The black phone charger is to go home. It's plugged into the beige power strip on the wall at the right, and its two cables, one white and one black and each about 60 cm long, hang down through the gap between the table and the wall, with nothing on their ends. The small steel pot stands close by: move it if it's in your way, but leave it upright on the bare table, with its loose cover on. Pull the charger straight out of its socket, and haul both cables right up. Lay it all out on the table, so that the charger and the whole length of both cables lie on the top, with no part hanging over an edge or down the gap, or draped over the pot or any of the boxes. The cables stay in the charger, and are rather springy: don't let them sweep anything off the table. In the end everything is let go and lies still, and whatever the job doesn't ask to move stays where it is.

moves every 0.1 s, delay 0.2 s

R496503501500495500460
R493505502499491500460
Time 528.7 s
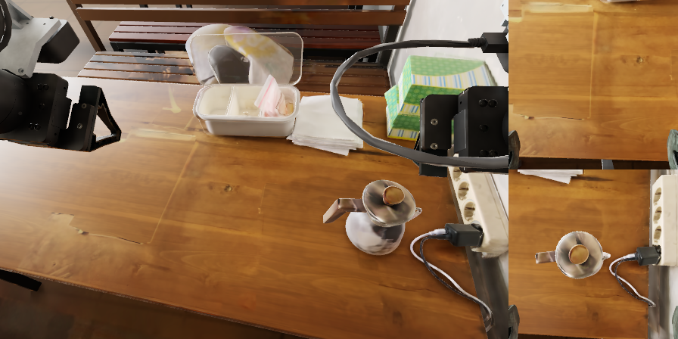C553 R548560296506589546599500486099 L438558312507587548599502483098

R487509504498483499473
R482512505498477499492
R479514507498473498500
R478516507498471498500
R476515508498469499500
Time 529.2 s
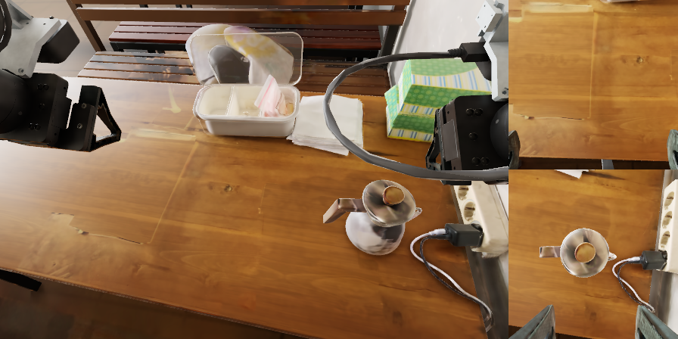C553 R546562296501589545600499499052 L438558312507587548599502483098

R474515508498468499500
R473515508498468499500
R473516507498468499500
R473516506498468499500
R474516506498467499500
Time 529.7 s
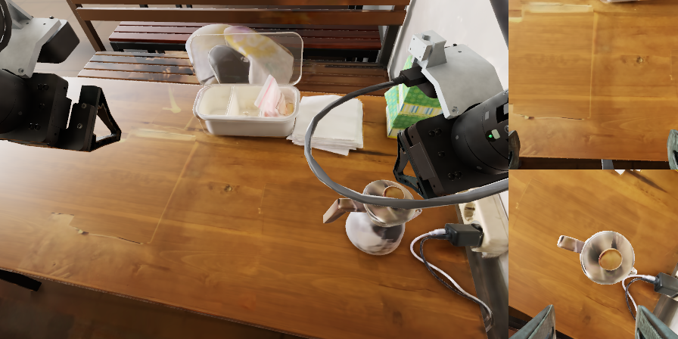C553 R539568299489591540595498532052 L438558312507587548599502483098

R474516505498467500500
R474516504497467500500
R475516503497467500500
R476515503498467500500
R478512503498468500500
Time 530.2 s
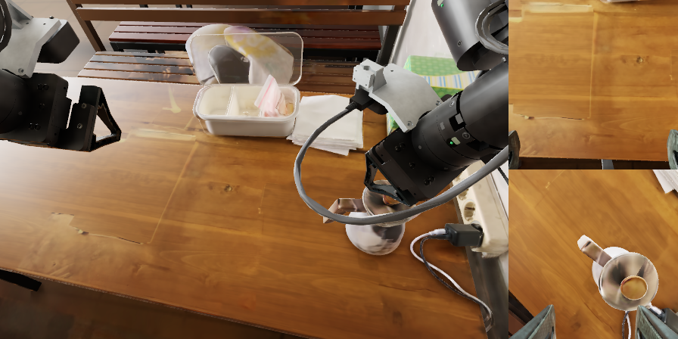C553 R531575302478593530577498563052 L438558312507587548599502483098

R479509503499468501500
R480511503499468500500
R481516502498468498500
R486521502498470495500
R491522503498474494500
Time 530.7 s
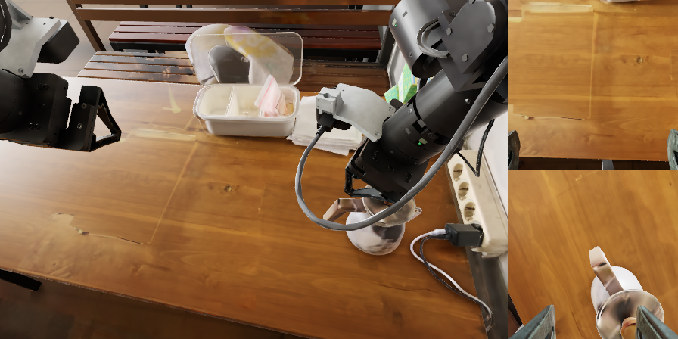C553 R526581305472594518551498586052 L438558312507587548599502483098

R496520502499478494500
R498512502500484495500
R500511501500487495500
R500511501499488495500
R501512501499489495500
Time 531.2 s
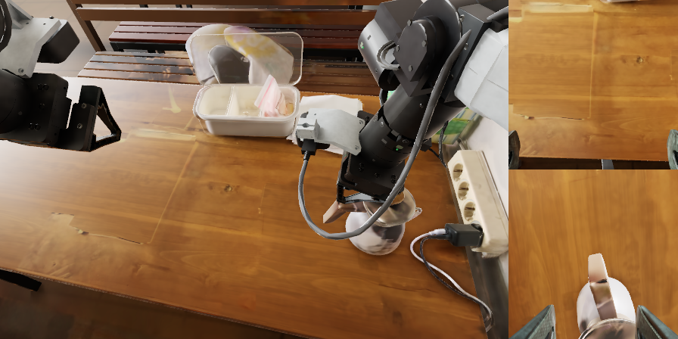C553 R523589307474596511527497596052 L438558312507587548599502483098

R501513500498490495500
R501511500498490496500
R501511499498491496500
R501512499498491496500
R500510498498492497500
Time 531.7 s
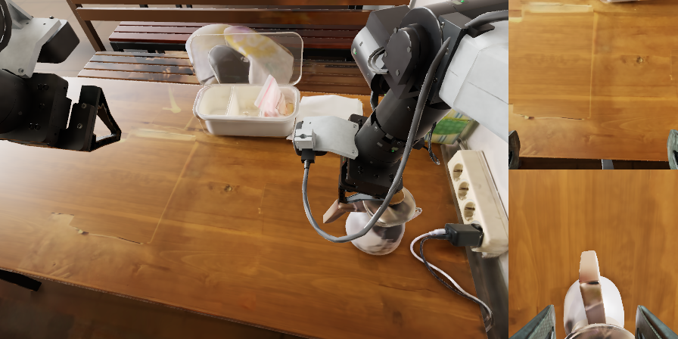C553 R524592309478597509518494598052 L438558312507587548599502483098

R499509496497494498500
R499508495496496498500
R499507494496496498500
R499507493496497498500
R498506493496497499500
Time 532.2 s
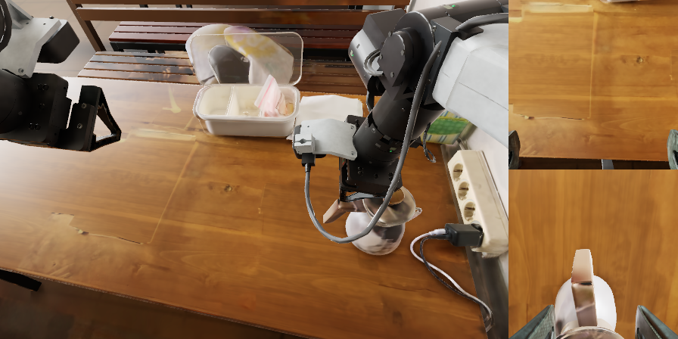C553 R525593311480597510513493599052 L438558312507587548599502483098

R499505494497498499500
R500504495497499500500
R500503495
R500501496
R500501497
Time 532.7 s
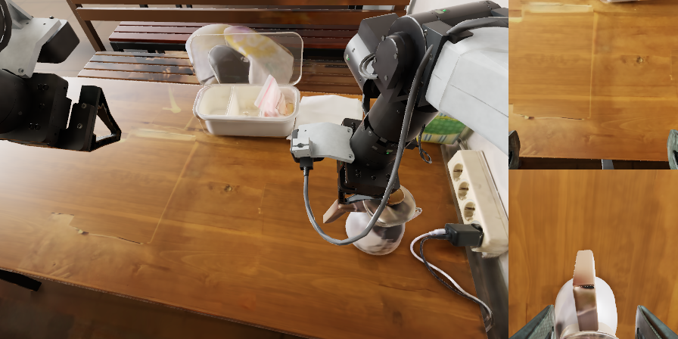C553 R524595310480598508510494599052 L438558312507587548599502483098

R500500498
hold
hold
hold
hold
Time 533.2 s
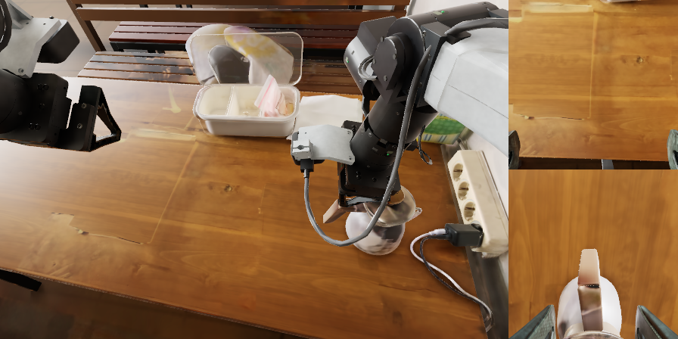C553 R525595309481598507510495599052 L438558312507587548599502483098

hold
R500506500500499500500
R500512500500498499500
R501521500501497498500
R501523503502496498500
R501521505503496498500
R500511508505497498500
R500510509505498498500
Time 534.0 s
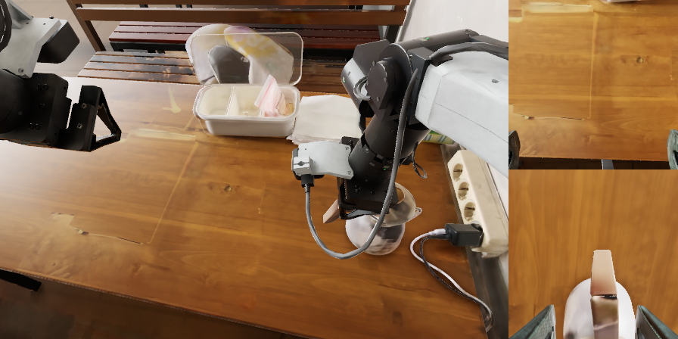C553 R525602307482598502507499600052 L438558312507587548599502483098

R501510508504498497500
R502511506504498497500
R502511506503498497500
R502510505503498497500
R502509506504498497500
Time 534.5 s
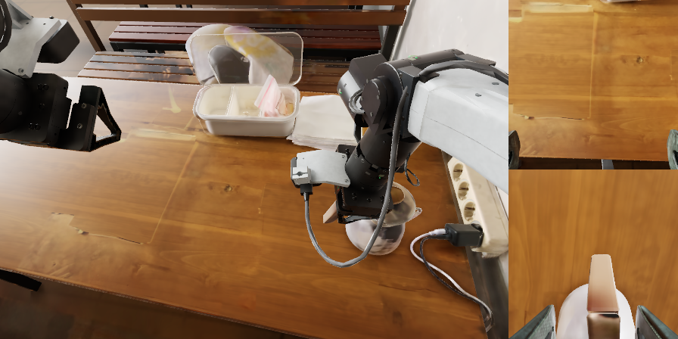C553 R525606307482598503505498600052 L438558312507587548599502483098

R502509505503498497500
R502507505503498498500
R501503506503499498500
R501502506503499498500
R501501505503499498500
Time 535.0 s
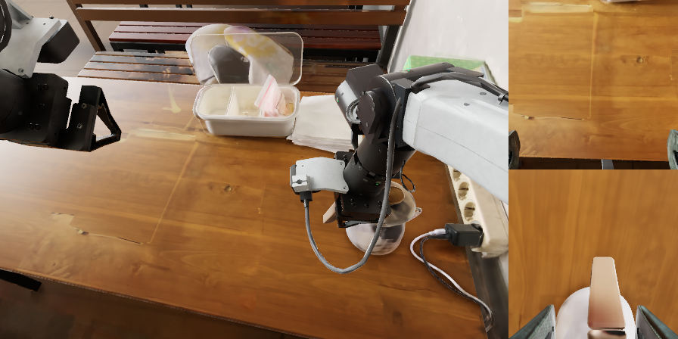C553 R525609307484599503503498600052 L438558312507587548599502483098

R501501505503499498500
R502501504502500498500
R501501503
R501501502
hold
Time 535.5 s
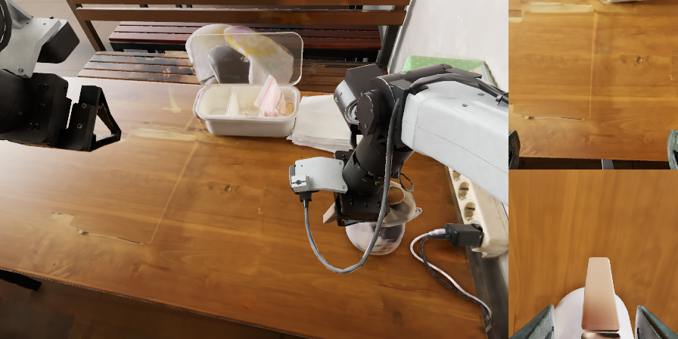C553 R525609308484599505503496600052 L438558312507587548599502483098

hold
R500501500500500500460
R500500500500500500460
R500500500500500500467
R501500498499500500480
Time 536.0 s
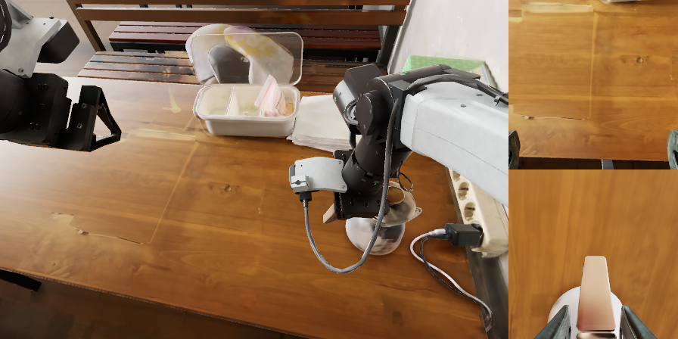C553 R525609309485599506502494600026 L438558312507587548599502483098

R501500498499500500481
R501500498499500500481
R502493501
R504486503
R510477511
R514468519
R522471531
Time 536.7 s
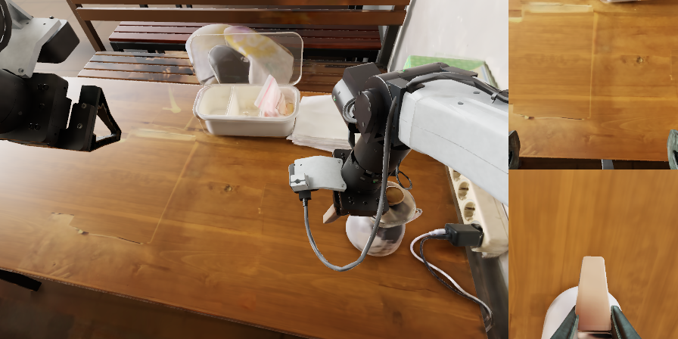C553 R525609309486599504502496600020 L438558312507587548599502483098

R526479535
R520488523
R519492522
R520490525
R516487524503498502490
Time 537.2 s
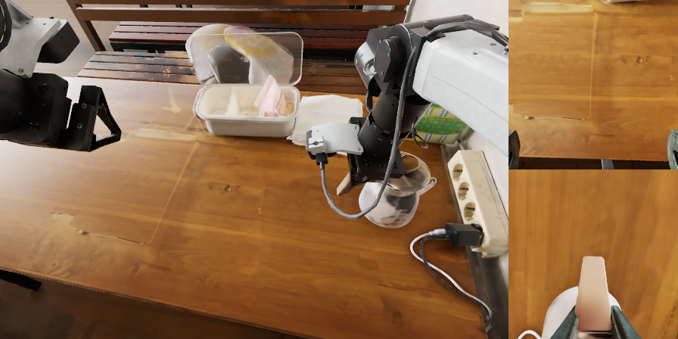C553 R534605321487599503504497600020 L438558312507587548599502483098

R520489526503499502490
R519489523
R517489524
R514495519503499501490
R511499511
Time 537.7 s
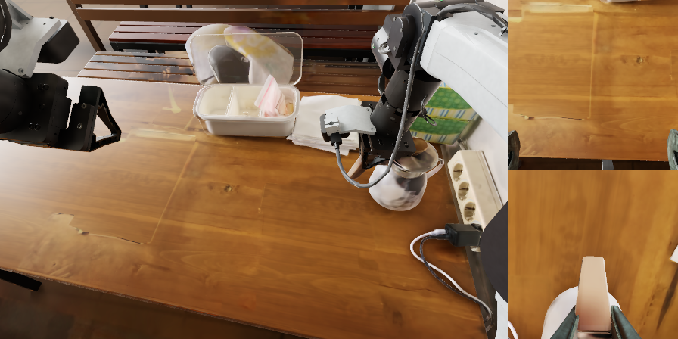C553 R540605331486599504503497600020 L438558312507587548599502483098

R508500508
R507498509
R506497509503499501490
R505496509504500501490
R504497509504500501490
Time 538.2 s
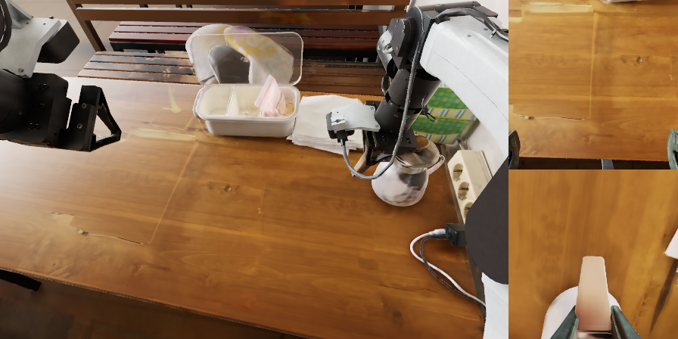C553 R543609334486599501502499600020 L438558312507587548599502483098

R504500509504500501490
R505503509504500501490
R505505509504500501490
R505505508504500501490
R505505507504500501490
R505504508503500501490
R505504508503500501490
R505504508503500501490
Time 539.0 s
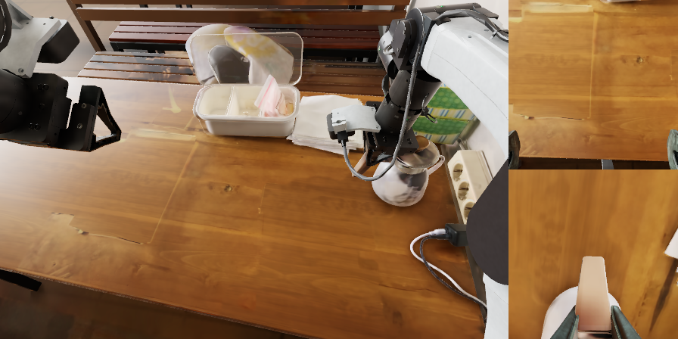C553 R543609334486599502502498600020 L438558312507587548599502483098

R505504508503500501490
R504504508503500501490
R504504508
R503504505
R501504502
R500504500
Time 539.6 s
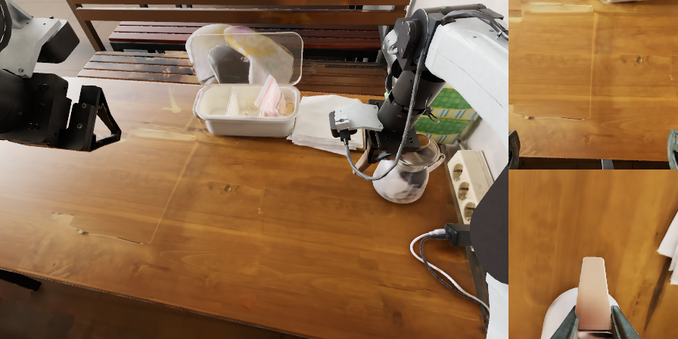C553 R544609336484599505502496600020 L438558312507587548599502483098

R500503500
R500503500
R501503500
R500503500
R500503500
R500504500
R500503500
R500503500
R500503500499500499531
R500503500499500499531
R500503499499500499524
R499497495
R498492494
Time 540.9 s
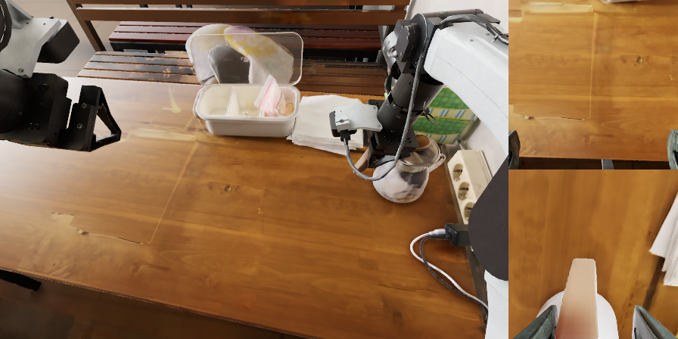C553 R544612338485599506502494600049 L438558312507587548599502483098

R498491495
R498491495
R498491496
R499491498
R499491500
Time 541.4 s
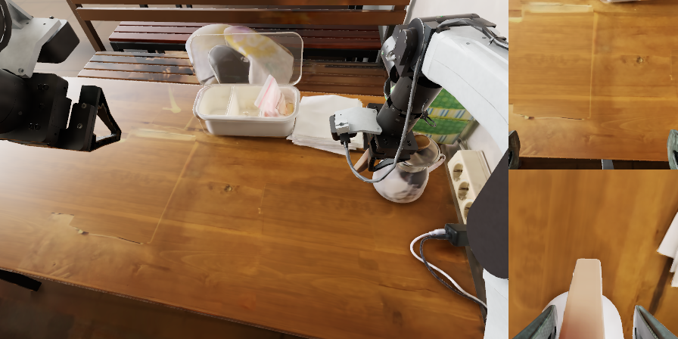C553 R545613337485599504502496600049 L438558312507587548599502483098

R500491501
R500492502
R500493502
R500495502
R500498501
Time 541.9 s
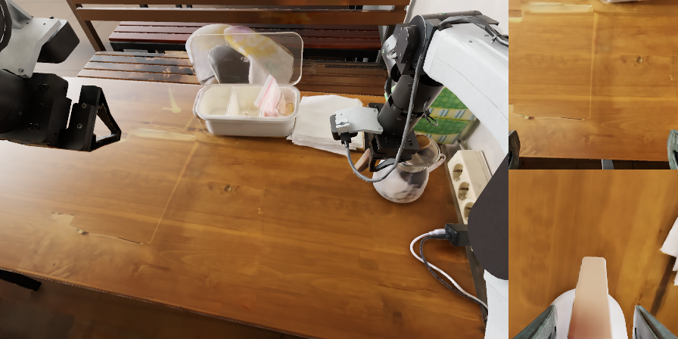C553 R545611336485599504502496600049 L438558312507587548599502483098

hold
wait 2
R497493500502501501500
R494485500504502502500
R489471499507504503500
R484462498510505505500
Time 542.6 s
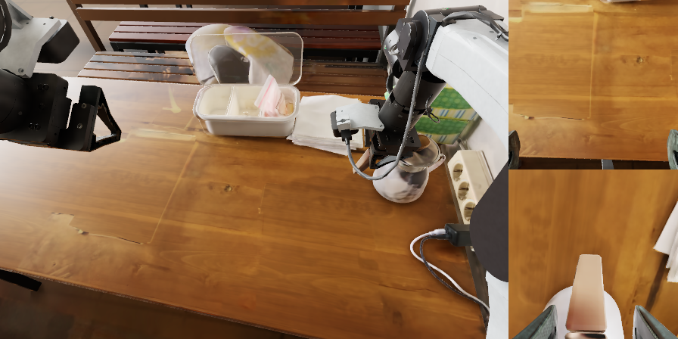C553 R545609337485599506502494600049 L438558312507587548599502483098

R487471484513505501500
R492483471516504497500
R496495477513503496500
R504500486516503493500
R509506491519503491500
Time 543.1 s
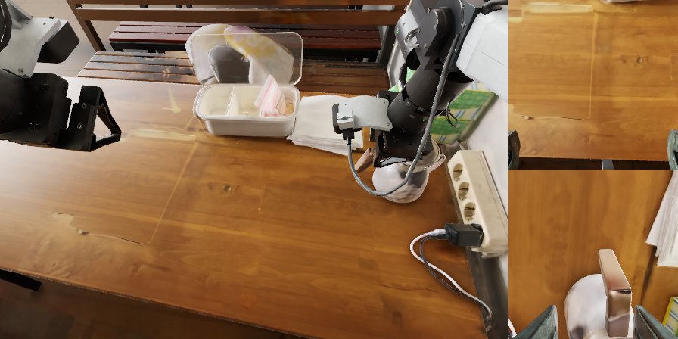C553 R542597327486597518507483598049 L438558312507587548599502483098

R511513482516503489500
R516510482518503489506
R520507489521503489506
R524511489520503489500
R528514491519503490500
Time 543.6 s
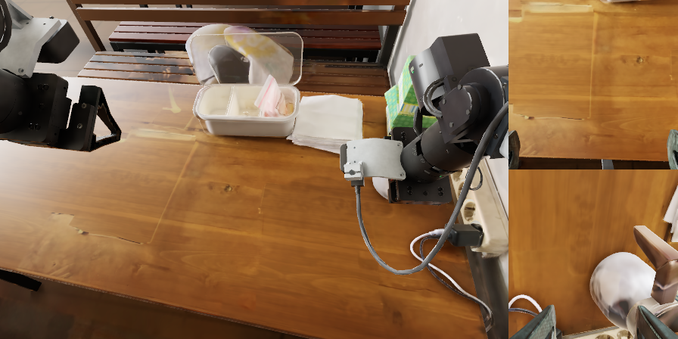C553 R546599313497594534507466594053 L438558312507587548599502483098

R533515495519504491500
R536516495519504491500
R528510501516502493500
R527509502515501493500
R530510503516501493500
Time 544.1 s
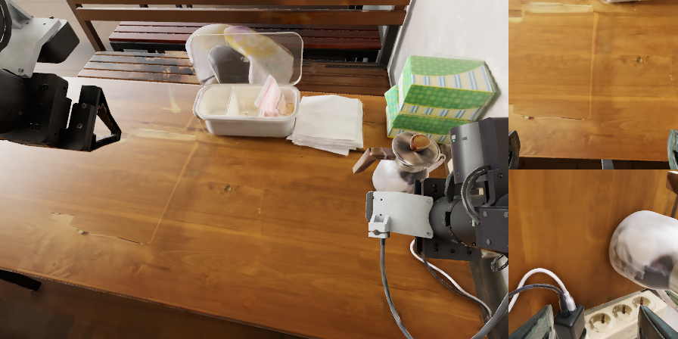C553 R557607302508586550508449586055 L438558312507587548599502483098

R533516497516502492500
R526513499513500494500
R521507504513498494500
R518503507513497495500
R517504505512498495500
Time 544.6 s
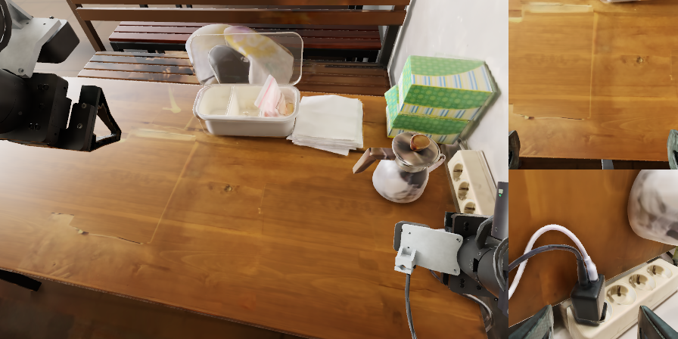C553 R569614296518578560509438578055 L438558312507587548599502483098

R514504504511498496500
R511502506510497496500
R509501506509497497500
R507500506508497497500
R507500506507497497500
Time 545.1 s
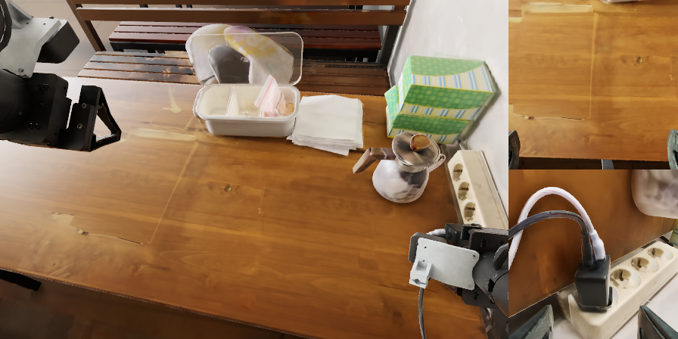C553 R575616294521572566508432572055 L438558312507587548599502483098

R507501505506498497500
R507502504506498497500
R505502504505498498500
R503501504505498498500
R501498506504498498500
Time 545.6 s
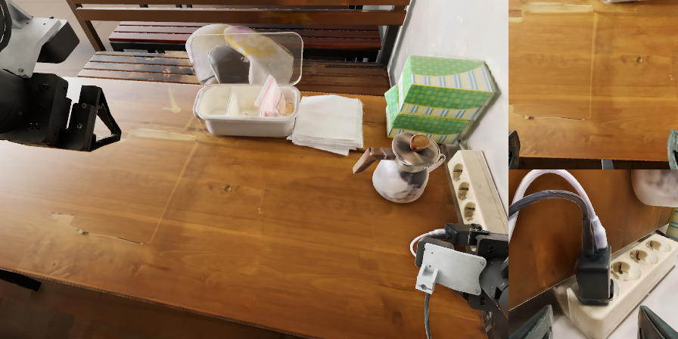C553 R578618293522569569507428569055 L438558312507587548599502483098

R501499506504498499500
R501499505503498499500
R501500505503498499500
R501501504
R500502503
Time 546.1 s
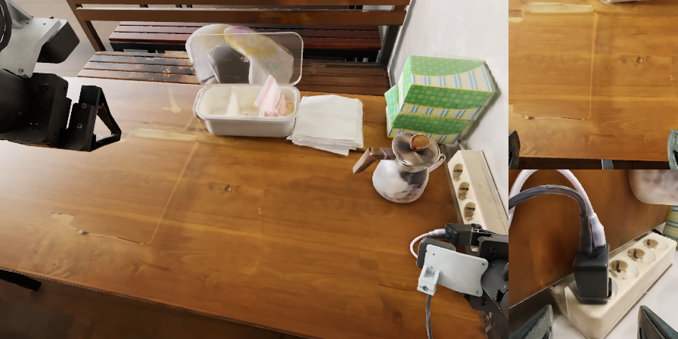C553 R578617294522567571506427568055 L438558312507587548599502483098

hold
hold
hold
hold
hold
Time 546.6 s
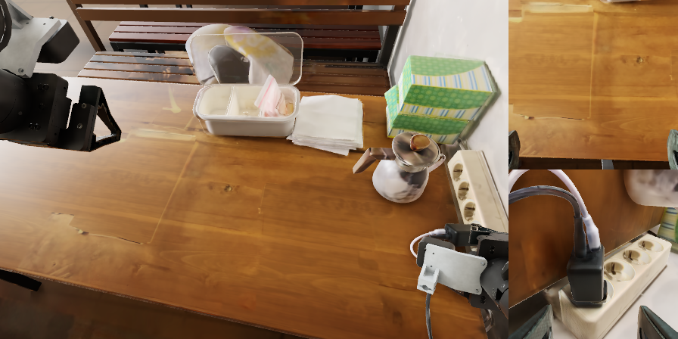C553 R578617295522565572505425566055 L438558312507587548599502483098

hold
R500501502
R501501504
R502501509
R503498514
R504498517
R506496520504500498500
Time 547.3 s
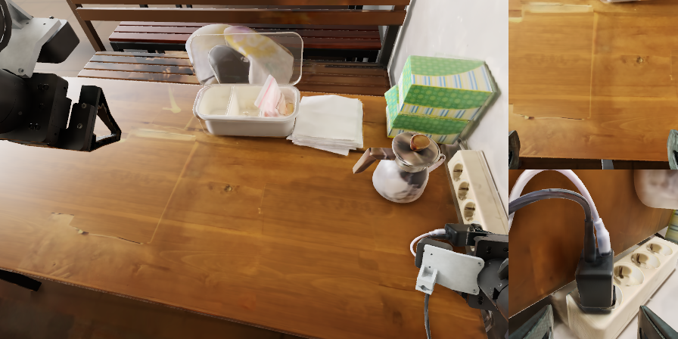C553 R578620295521568570506427569055 L438558312507587548599502483098

R507495522505501498500
R508495523505501497500
R508494523505501497488
R508493522506501497488
R508491518505502498493
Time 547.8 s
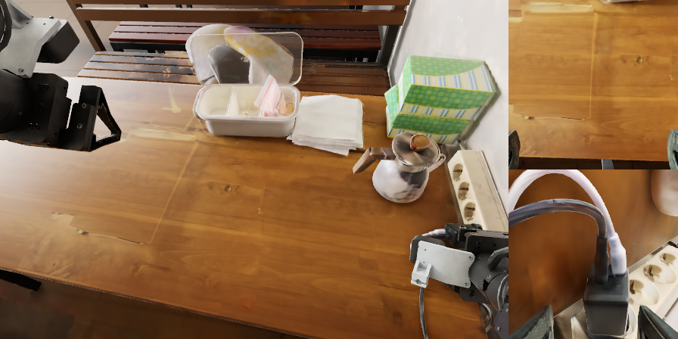C553 R579625298520570569506429570052 L438558312507587548599502483098

R507491515505502498491
R506492514505502498491
R506494513504502498500
R505497511503502498500
R505499509503502499500
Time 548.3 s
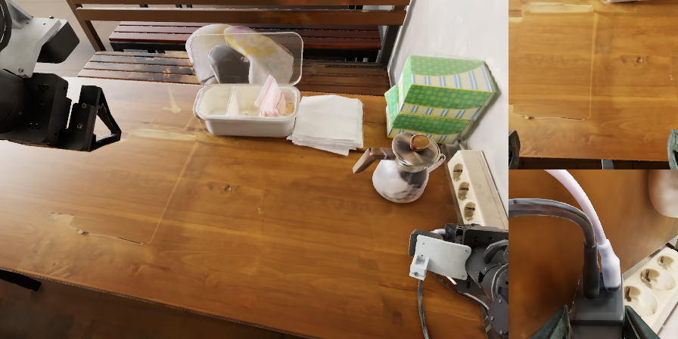C553 R580627302520568570505428569035 L438558312507587548599502483098

R504499507503502499500
R503498506502502499465
R503497504502502499465
R502498502501501499471
R502498502501502499471
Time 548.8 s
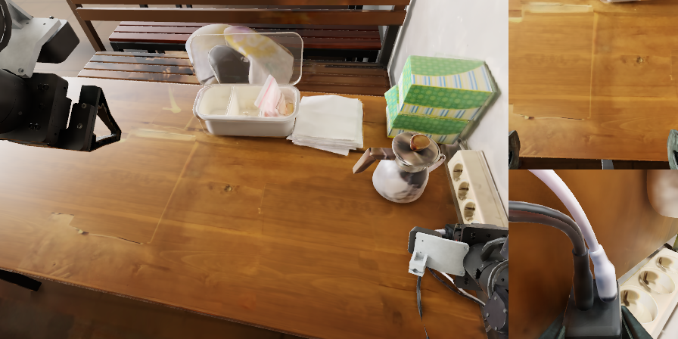C553 R581627304521567572505426567029 L438558312507587548599502483098

R502498502501502499471
R502498502
R502498502
R502498502
R501498502
R501498502
R501498502
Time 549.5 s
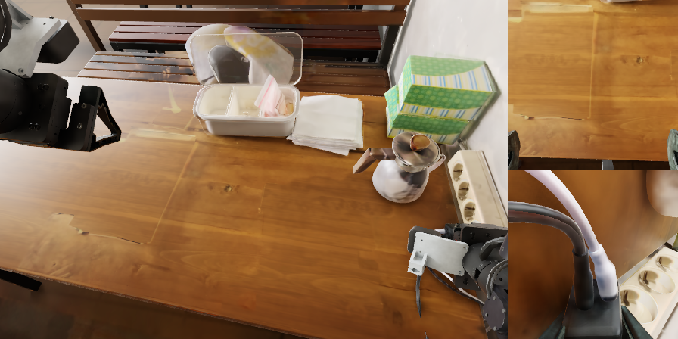C553 R581627304521566572505426567029 L438558312507587548599502483098

R502498502
R501498502
R501498502
R501498502
R501498501
R501498502
R501498502
R491497502501498501490
R481497503501496503490
R472496503501494505490
R463495503501491507490
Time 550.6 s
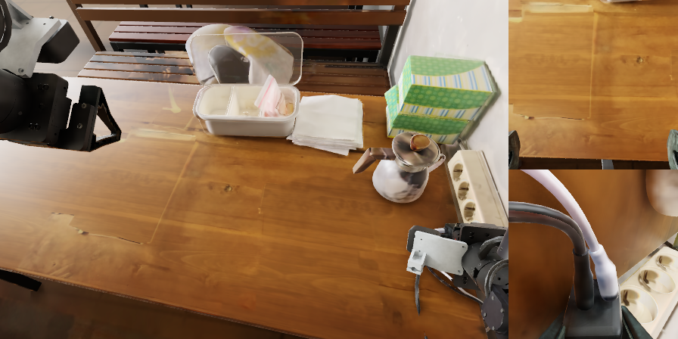C553 R580627304523566571506426567029 L438558312507587548599502483098

R463496503501490508490
R456496503502487510490
R450495504502485513490
R445495504502484514490
R445495504503483515490
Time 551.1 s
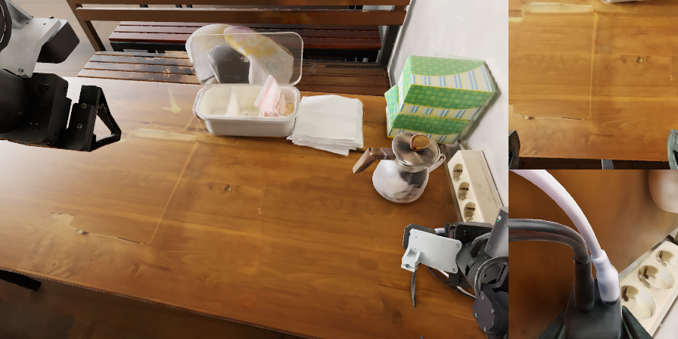C553 R580627304529566569505427568029 L438558312507587548599502483098

R441495505503481516490
R438495505503479517490
R436495505503478518490
R434495505503477519490
R446495503502481516490
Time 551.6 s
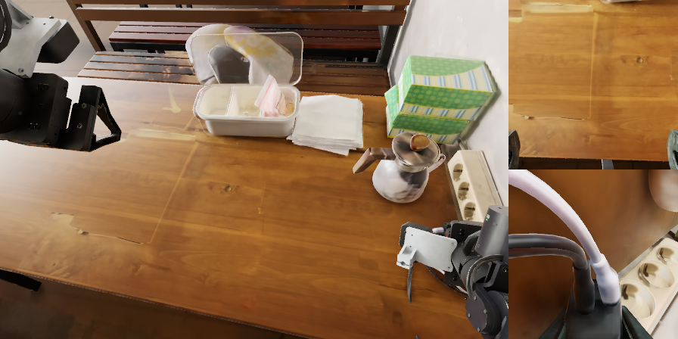C553 R578627304530566569506427568029 L438558312507587548599502483098

R469501496499490511490
R479504494497494508490
R485504493497496507490
R488504493497497506490
R489503493497497505490
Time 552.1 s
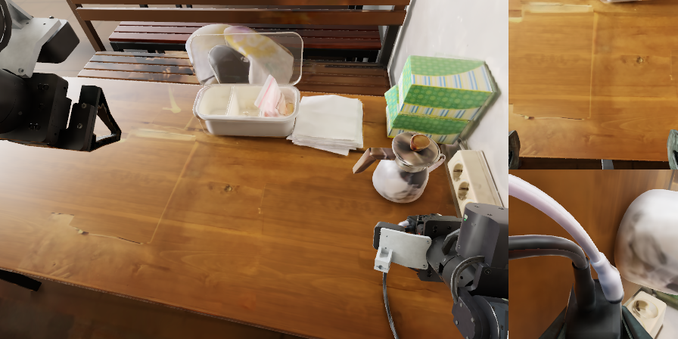C553 R564624307509565576503424565029 L438558312507587548599502483098

R490503493497497504490
R490503493497496504490
R492503494498497504490
R494504495498498503490
R496504496
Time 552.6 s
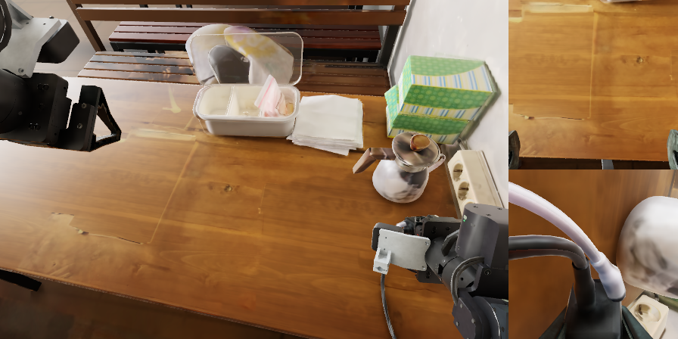C553 R562624306507566575504425566029 L438558312507587548599502483098

R498503497
hold
hold
hold
hold
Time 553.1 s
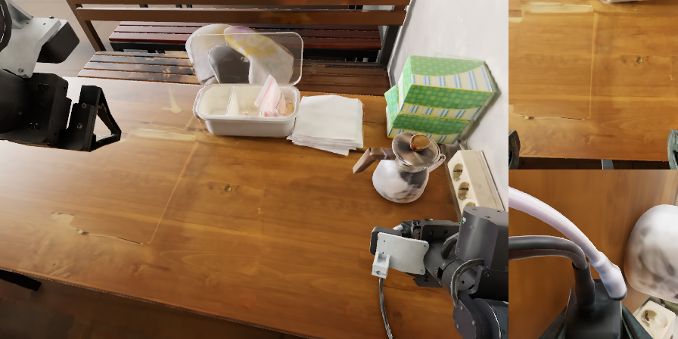C553 R561626305504567574505426567029 L438558312507587548599502483098

R491490500501497499490
R481481500501494498490
R466466499501489497490
R458457499500486495490
R453453501499486494490
R452456501498486493490
R459472503496489494490
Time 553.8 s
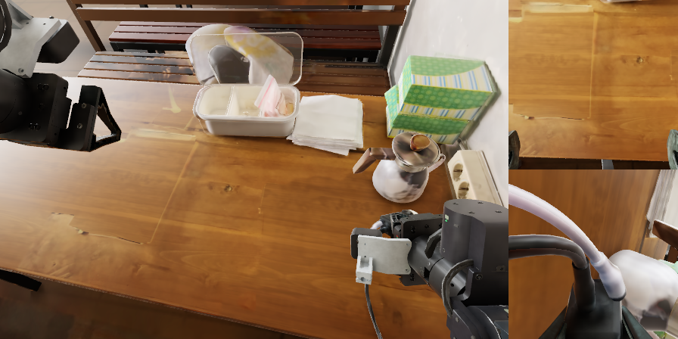C553 R547614305492564576493423564029 L438558312507587548599502483098

R466483505496492494490
R471488509497494494490
R481492509498497495490
R480490515500497496490
R476490519502496497490
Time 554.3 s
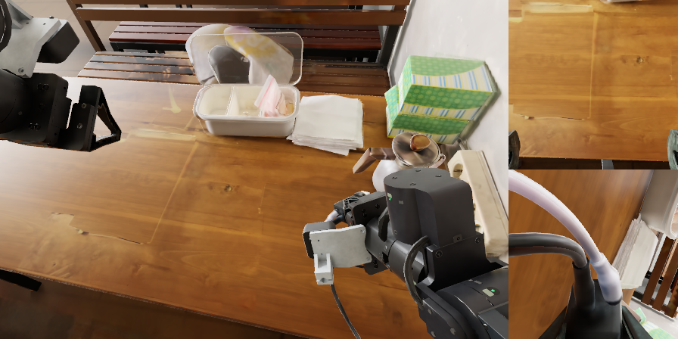C553 R525604306478566572475425562029 L438558312507587548599502483098

R467489523502494497490
R474489521503496498490
R474488524505496498490
R472488527506496499490
R464489531506494499490
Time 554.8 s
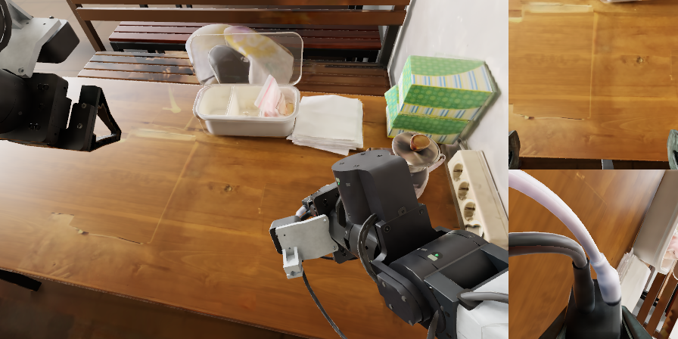C553 R514603309473569567467428561029 L438558312507587548599502483098

R472488528507496499490
R471487529507495499490
R468488530507494499490
R461489533507492499490
R468490527507493499490
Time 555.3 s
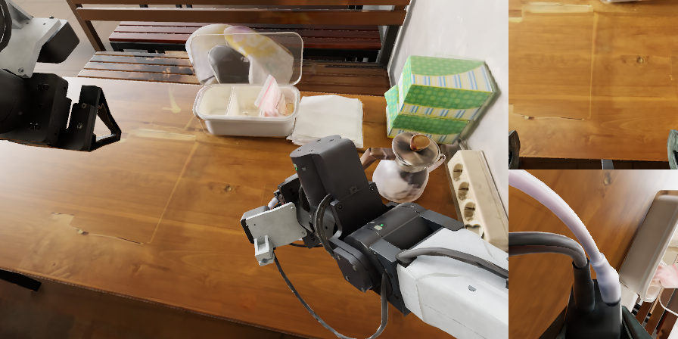C553 R502604315468569565462428558029 L438558312507587548599502483098

R468491526507492499490
R465492527506491499490
R458494531506490499490
R466495525506492500490
R466497523506492500490
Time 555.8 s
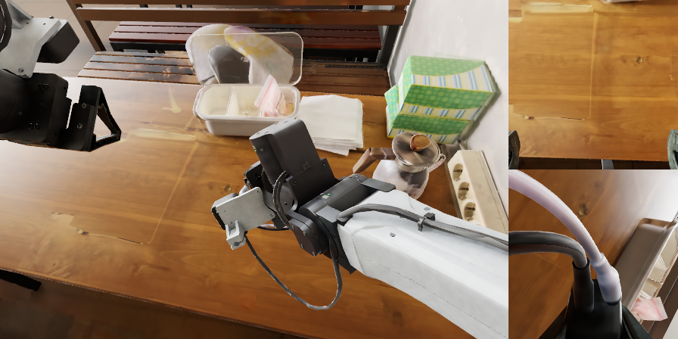C553 R489604322462568563456427553029 L438558312507587548599502483098

R465499524506491500490
R458500529506490500490
R466500525505492500490
R466502523505492500490
R465505524505491500490
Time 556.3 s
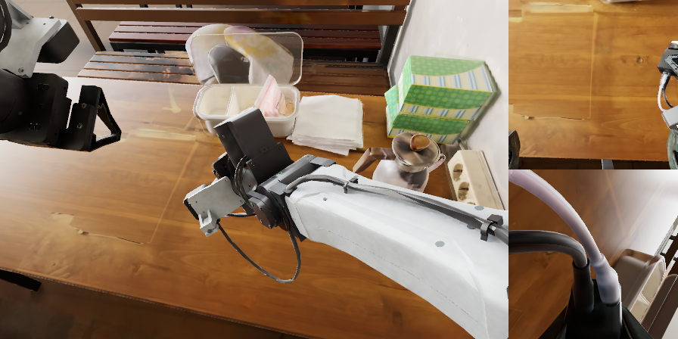C553 R473607329455567559451426546029 L438558312507587548599502483098

R460508527505490500490
R468509521504492499490
R469511520504492499490
R467512521504492500490
R462515525504491500490
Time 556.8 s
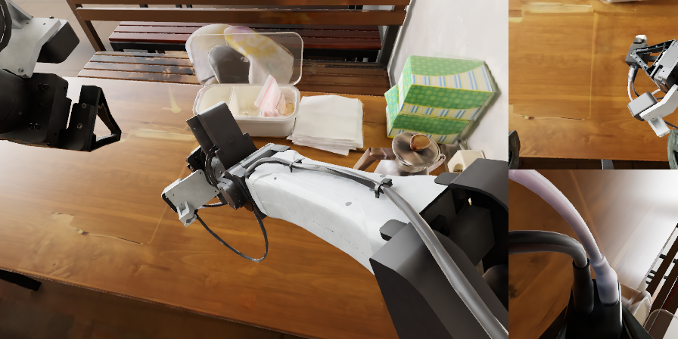C553 R461610335448566555447425541029 L438558312507587548599502483098

R470515519503493499490
R471517517503492498490
R469518517503491498490
R466519520503491499490
R473521517502492498490
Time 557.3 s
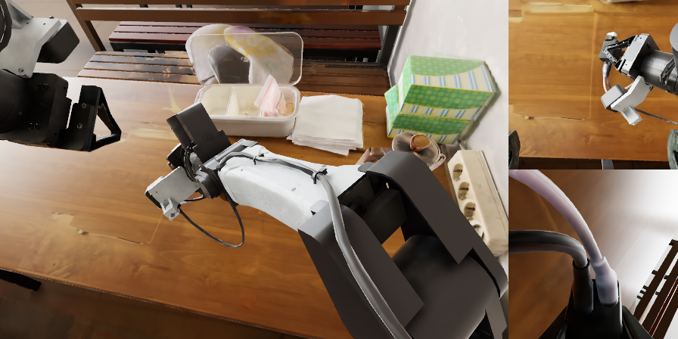C553 R449614340443564551446424535029 L438558312507587548599502483098

R480523512501494497490
R484522510501495497490
R486520510501496497490
R488519509501496497490
R493516507501497497490
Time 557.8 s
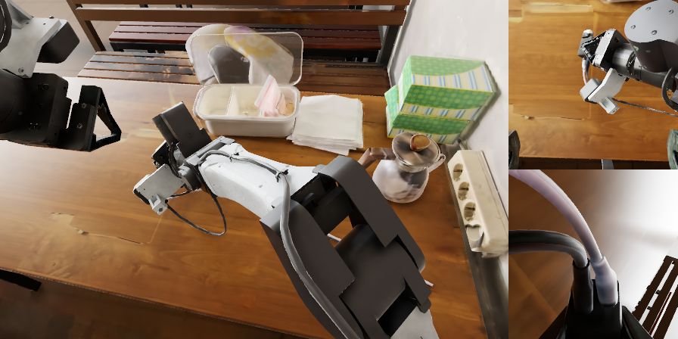C553 R438619346438563547444422529029 L438558312507587548599502483098

R496516506501498497490
R497516505501499497490
R496517506501499498490
R495519506
R495520506502499497490
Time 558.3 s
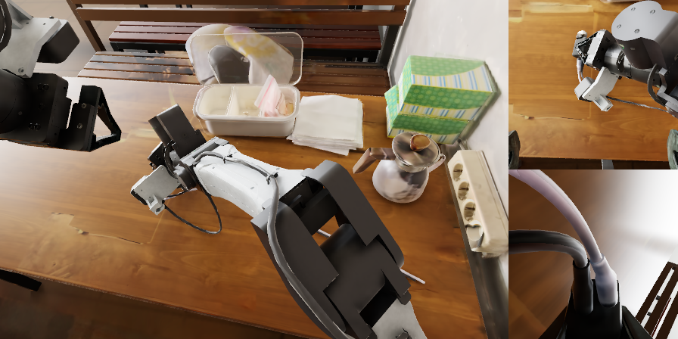C553 R435622346437563546443423529029 L438558312507587548599502483098

R496516507502499498490
R498512506502499498490
R499509507502500498490
R500507507503500498490
R500507507503500498490
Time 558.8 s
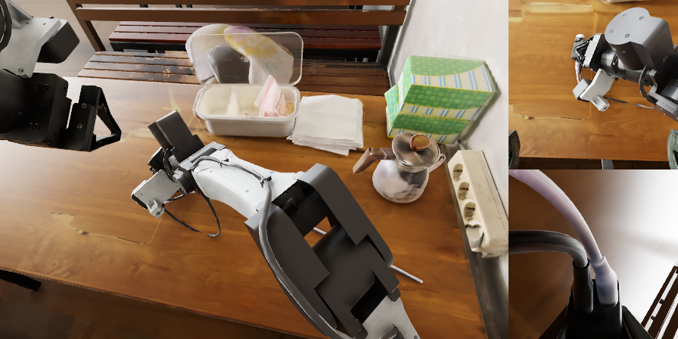C553 R434625346437564545442423529029 L438558312507587548599502483098

R500509506502500498490
R500508506
R501506505
R502502504
R502499503
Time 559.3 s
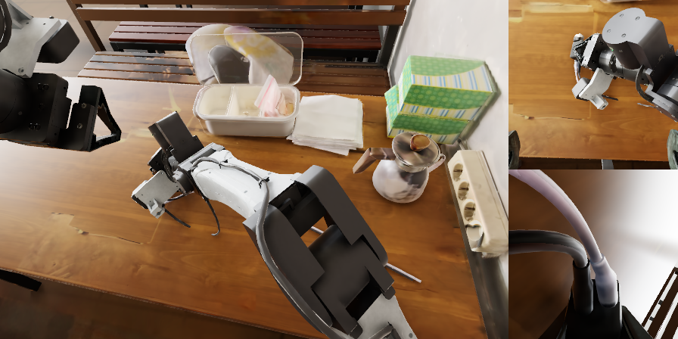C553 R433627347437564545442424528029 L438558312507587548599502483098

R502499502
R502500502
hold
hold
R500499501500500500518
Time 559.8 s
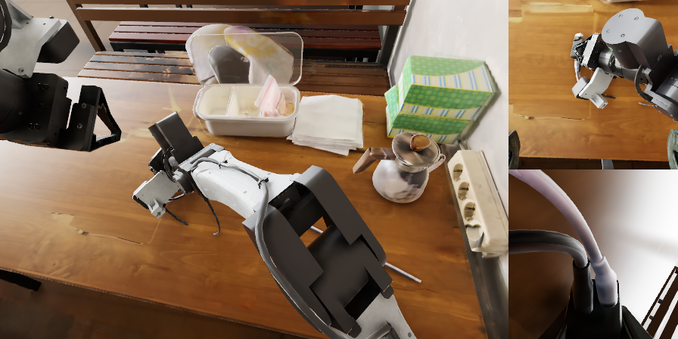C553 R434627348438564546441424527029 L438558312507587548599502483098

R499497501500500500518
R499496501500500500516
R500498499
R505498495
R509495493
R515488488
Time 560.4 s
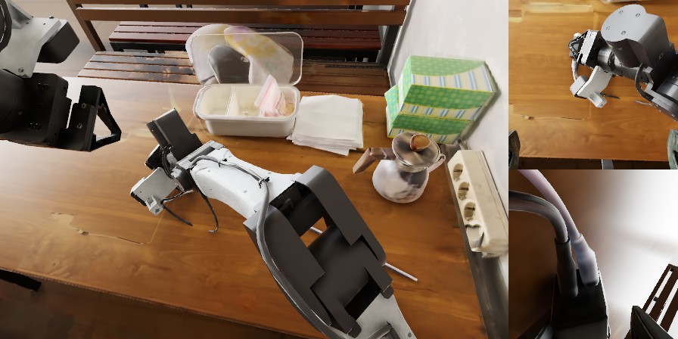C553 R433625348437562547442423526046 L438558312507587548599502483098

R519478485
R529463484
R536453488
R546446493502500502540
R550443496502499503540
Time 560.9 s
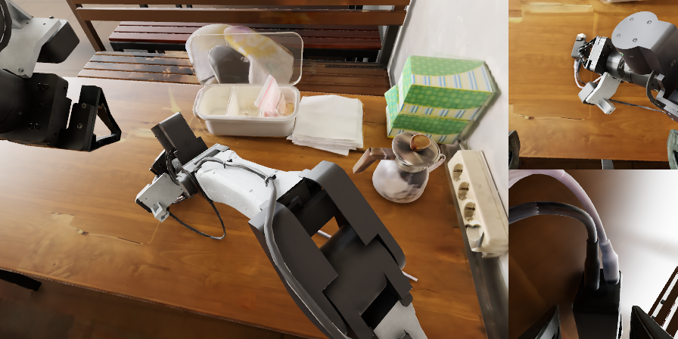C553 R438624344440566545440425528046 L438558312507587548599502483098

R551445494501498502533
R549449490500497501513
R532466486498497501507
R517482484497496500500
R506496484496496500500
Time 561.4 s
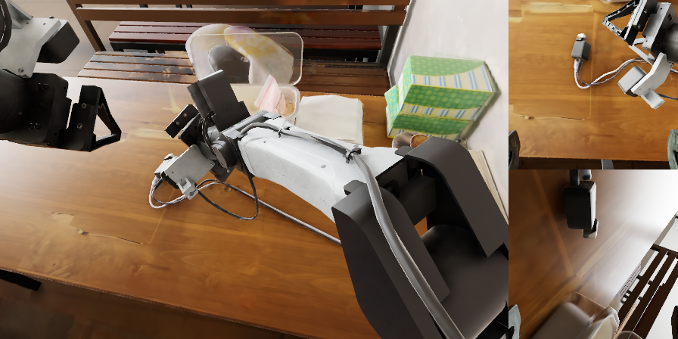C553 R459603346439562550443422526097 L438558312507587548599502483098

R502503484495496499500
R502502486496497499500
R502500487496498500500
R502498489497498500500
R501494493
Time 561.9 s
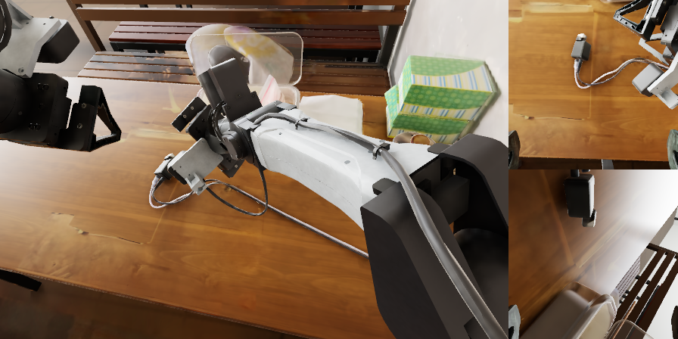C553 R460603345439564547442424527097 L438558312507587548599502483098

R500491497
R500493499
R500498500
hold
R500503500
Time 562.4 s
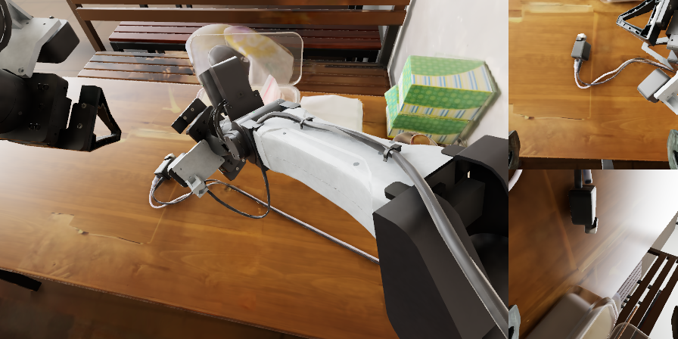C553 R461601343438563546442423527097 L438558312507587548599502483098

R500503500
R500502501
R500502501
hold
hold
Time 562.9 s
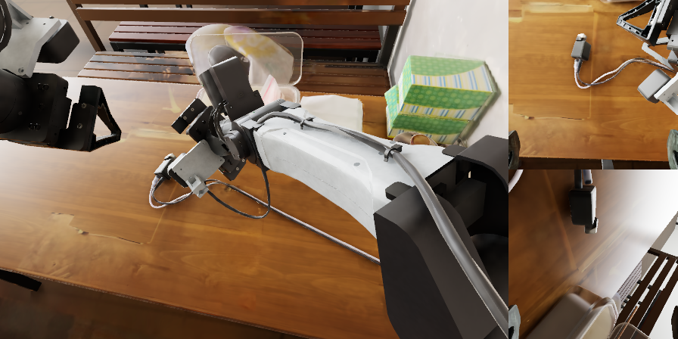C553 R461601342438564545442423527097 L438558312507587548599502483098

hold
hold
hold
hold
hold
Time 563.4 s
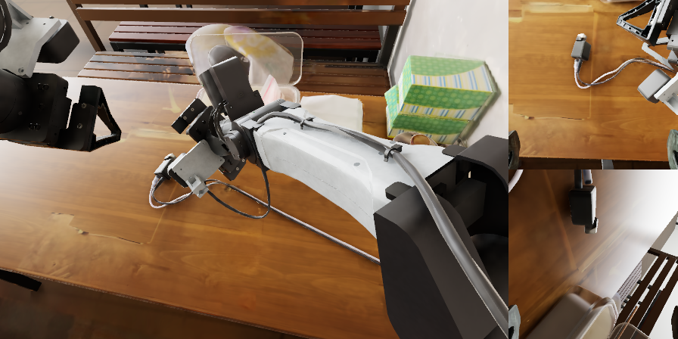C553 R461601342438564545442423527097 L438558312507587548599502483098

hold
hold
hold
hold
hold
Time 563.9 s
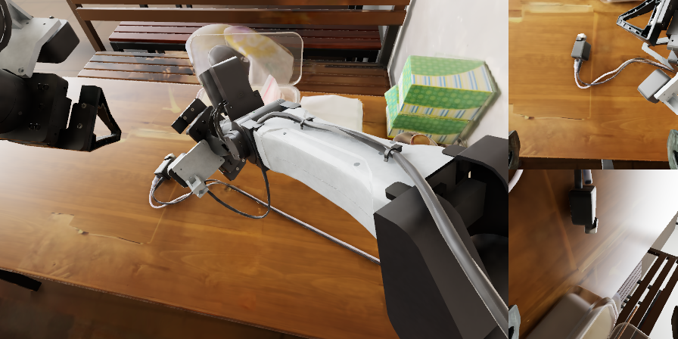C553 R461601342438564545442423527097 L438558312507587548599502483098

done
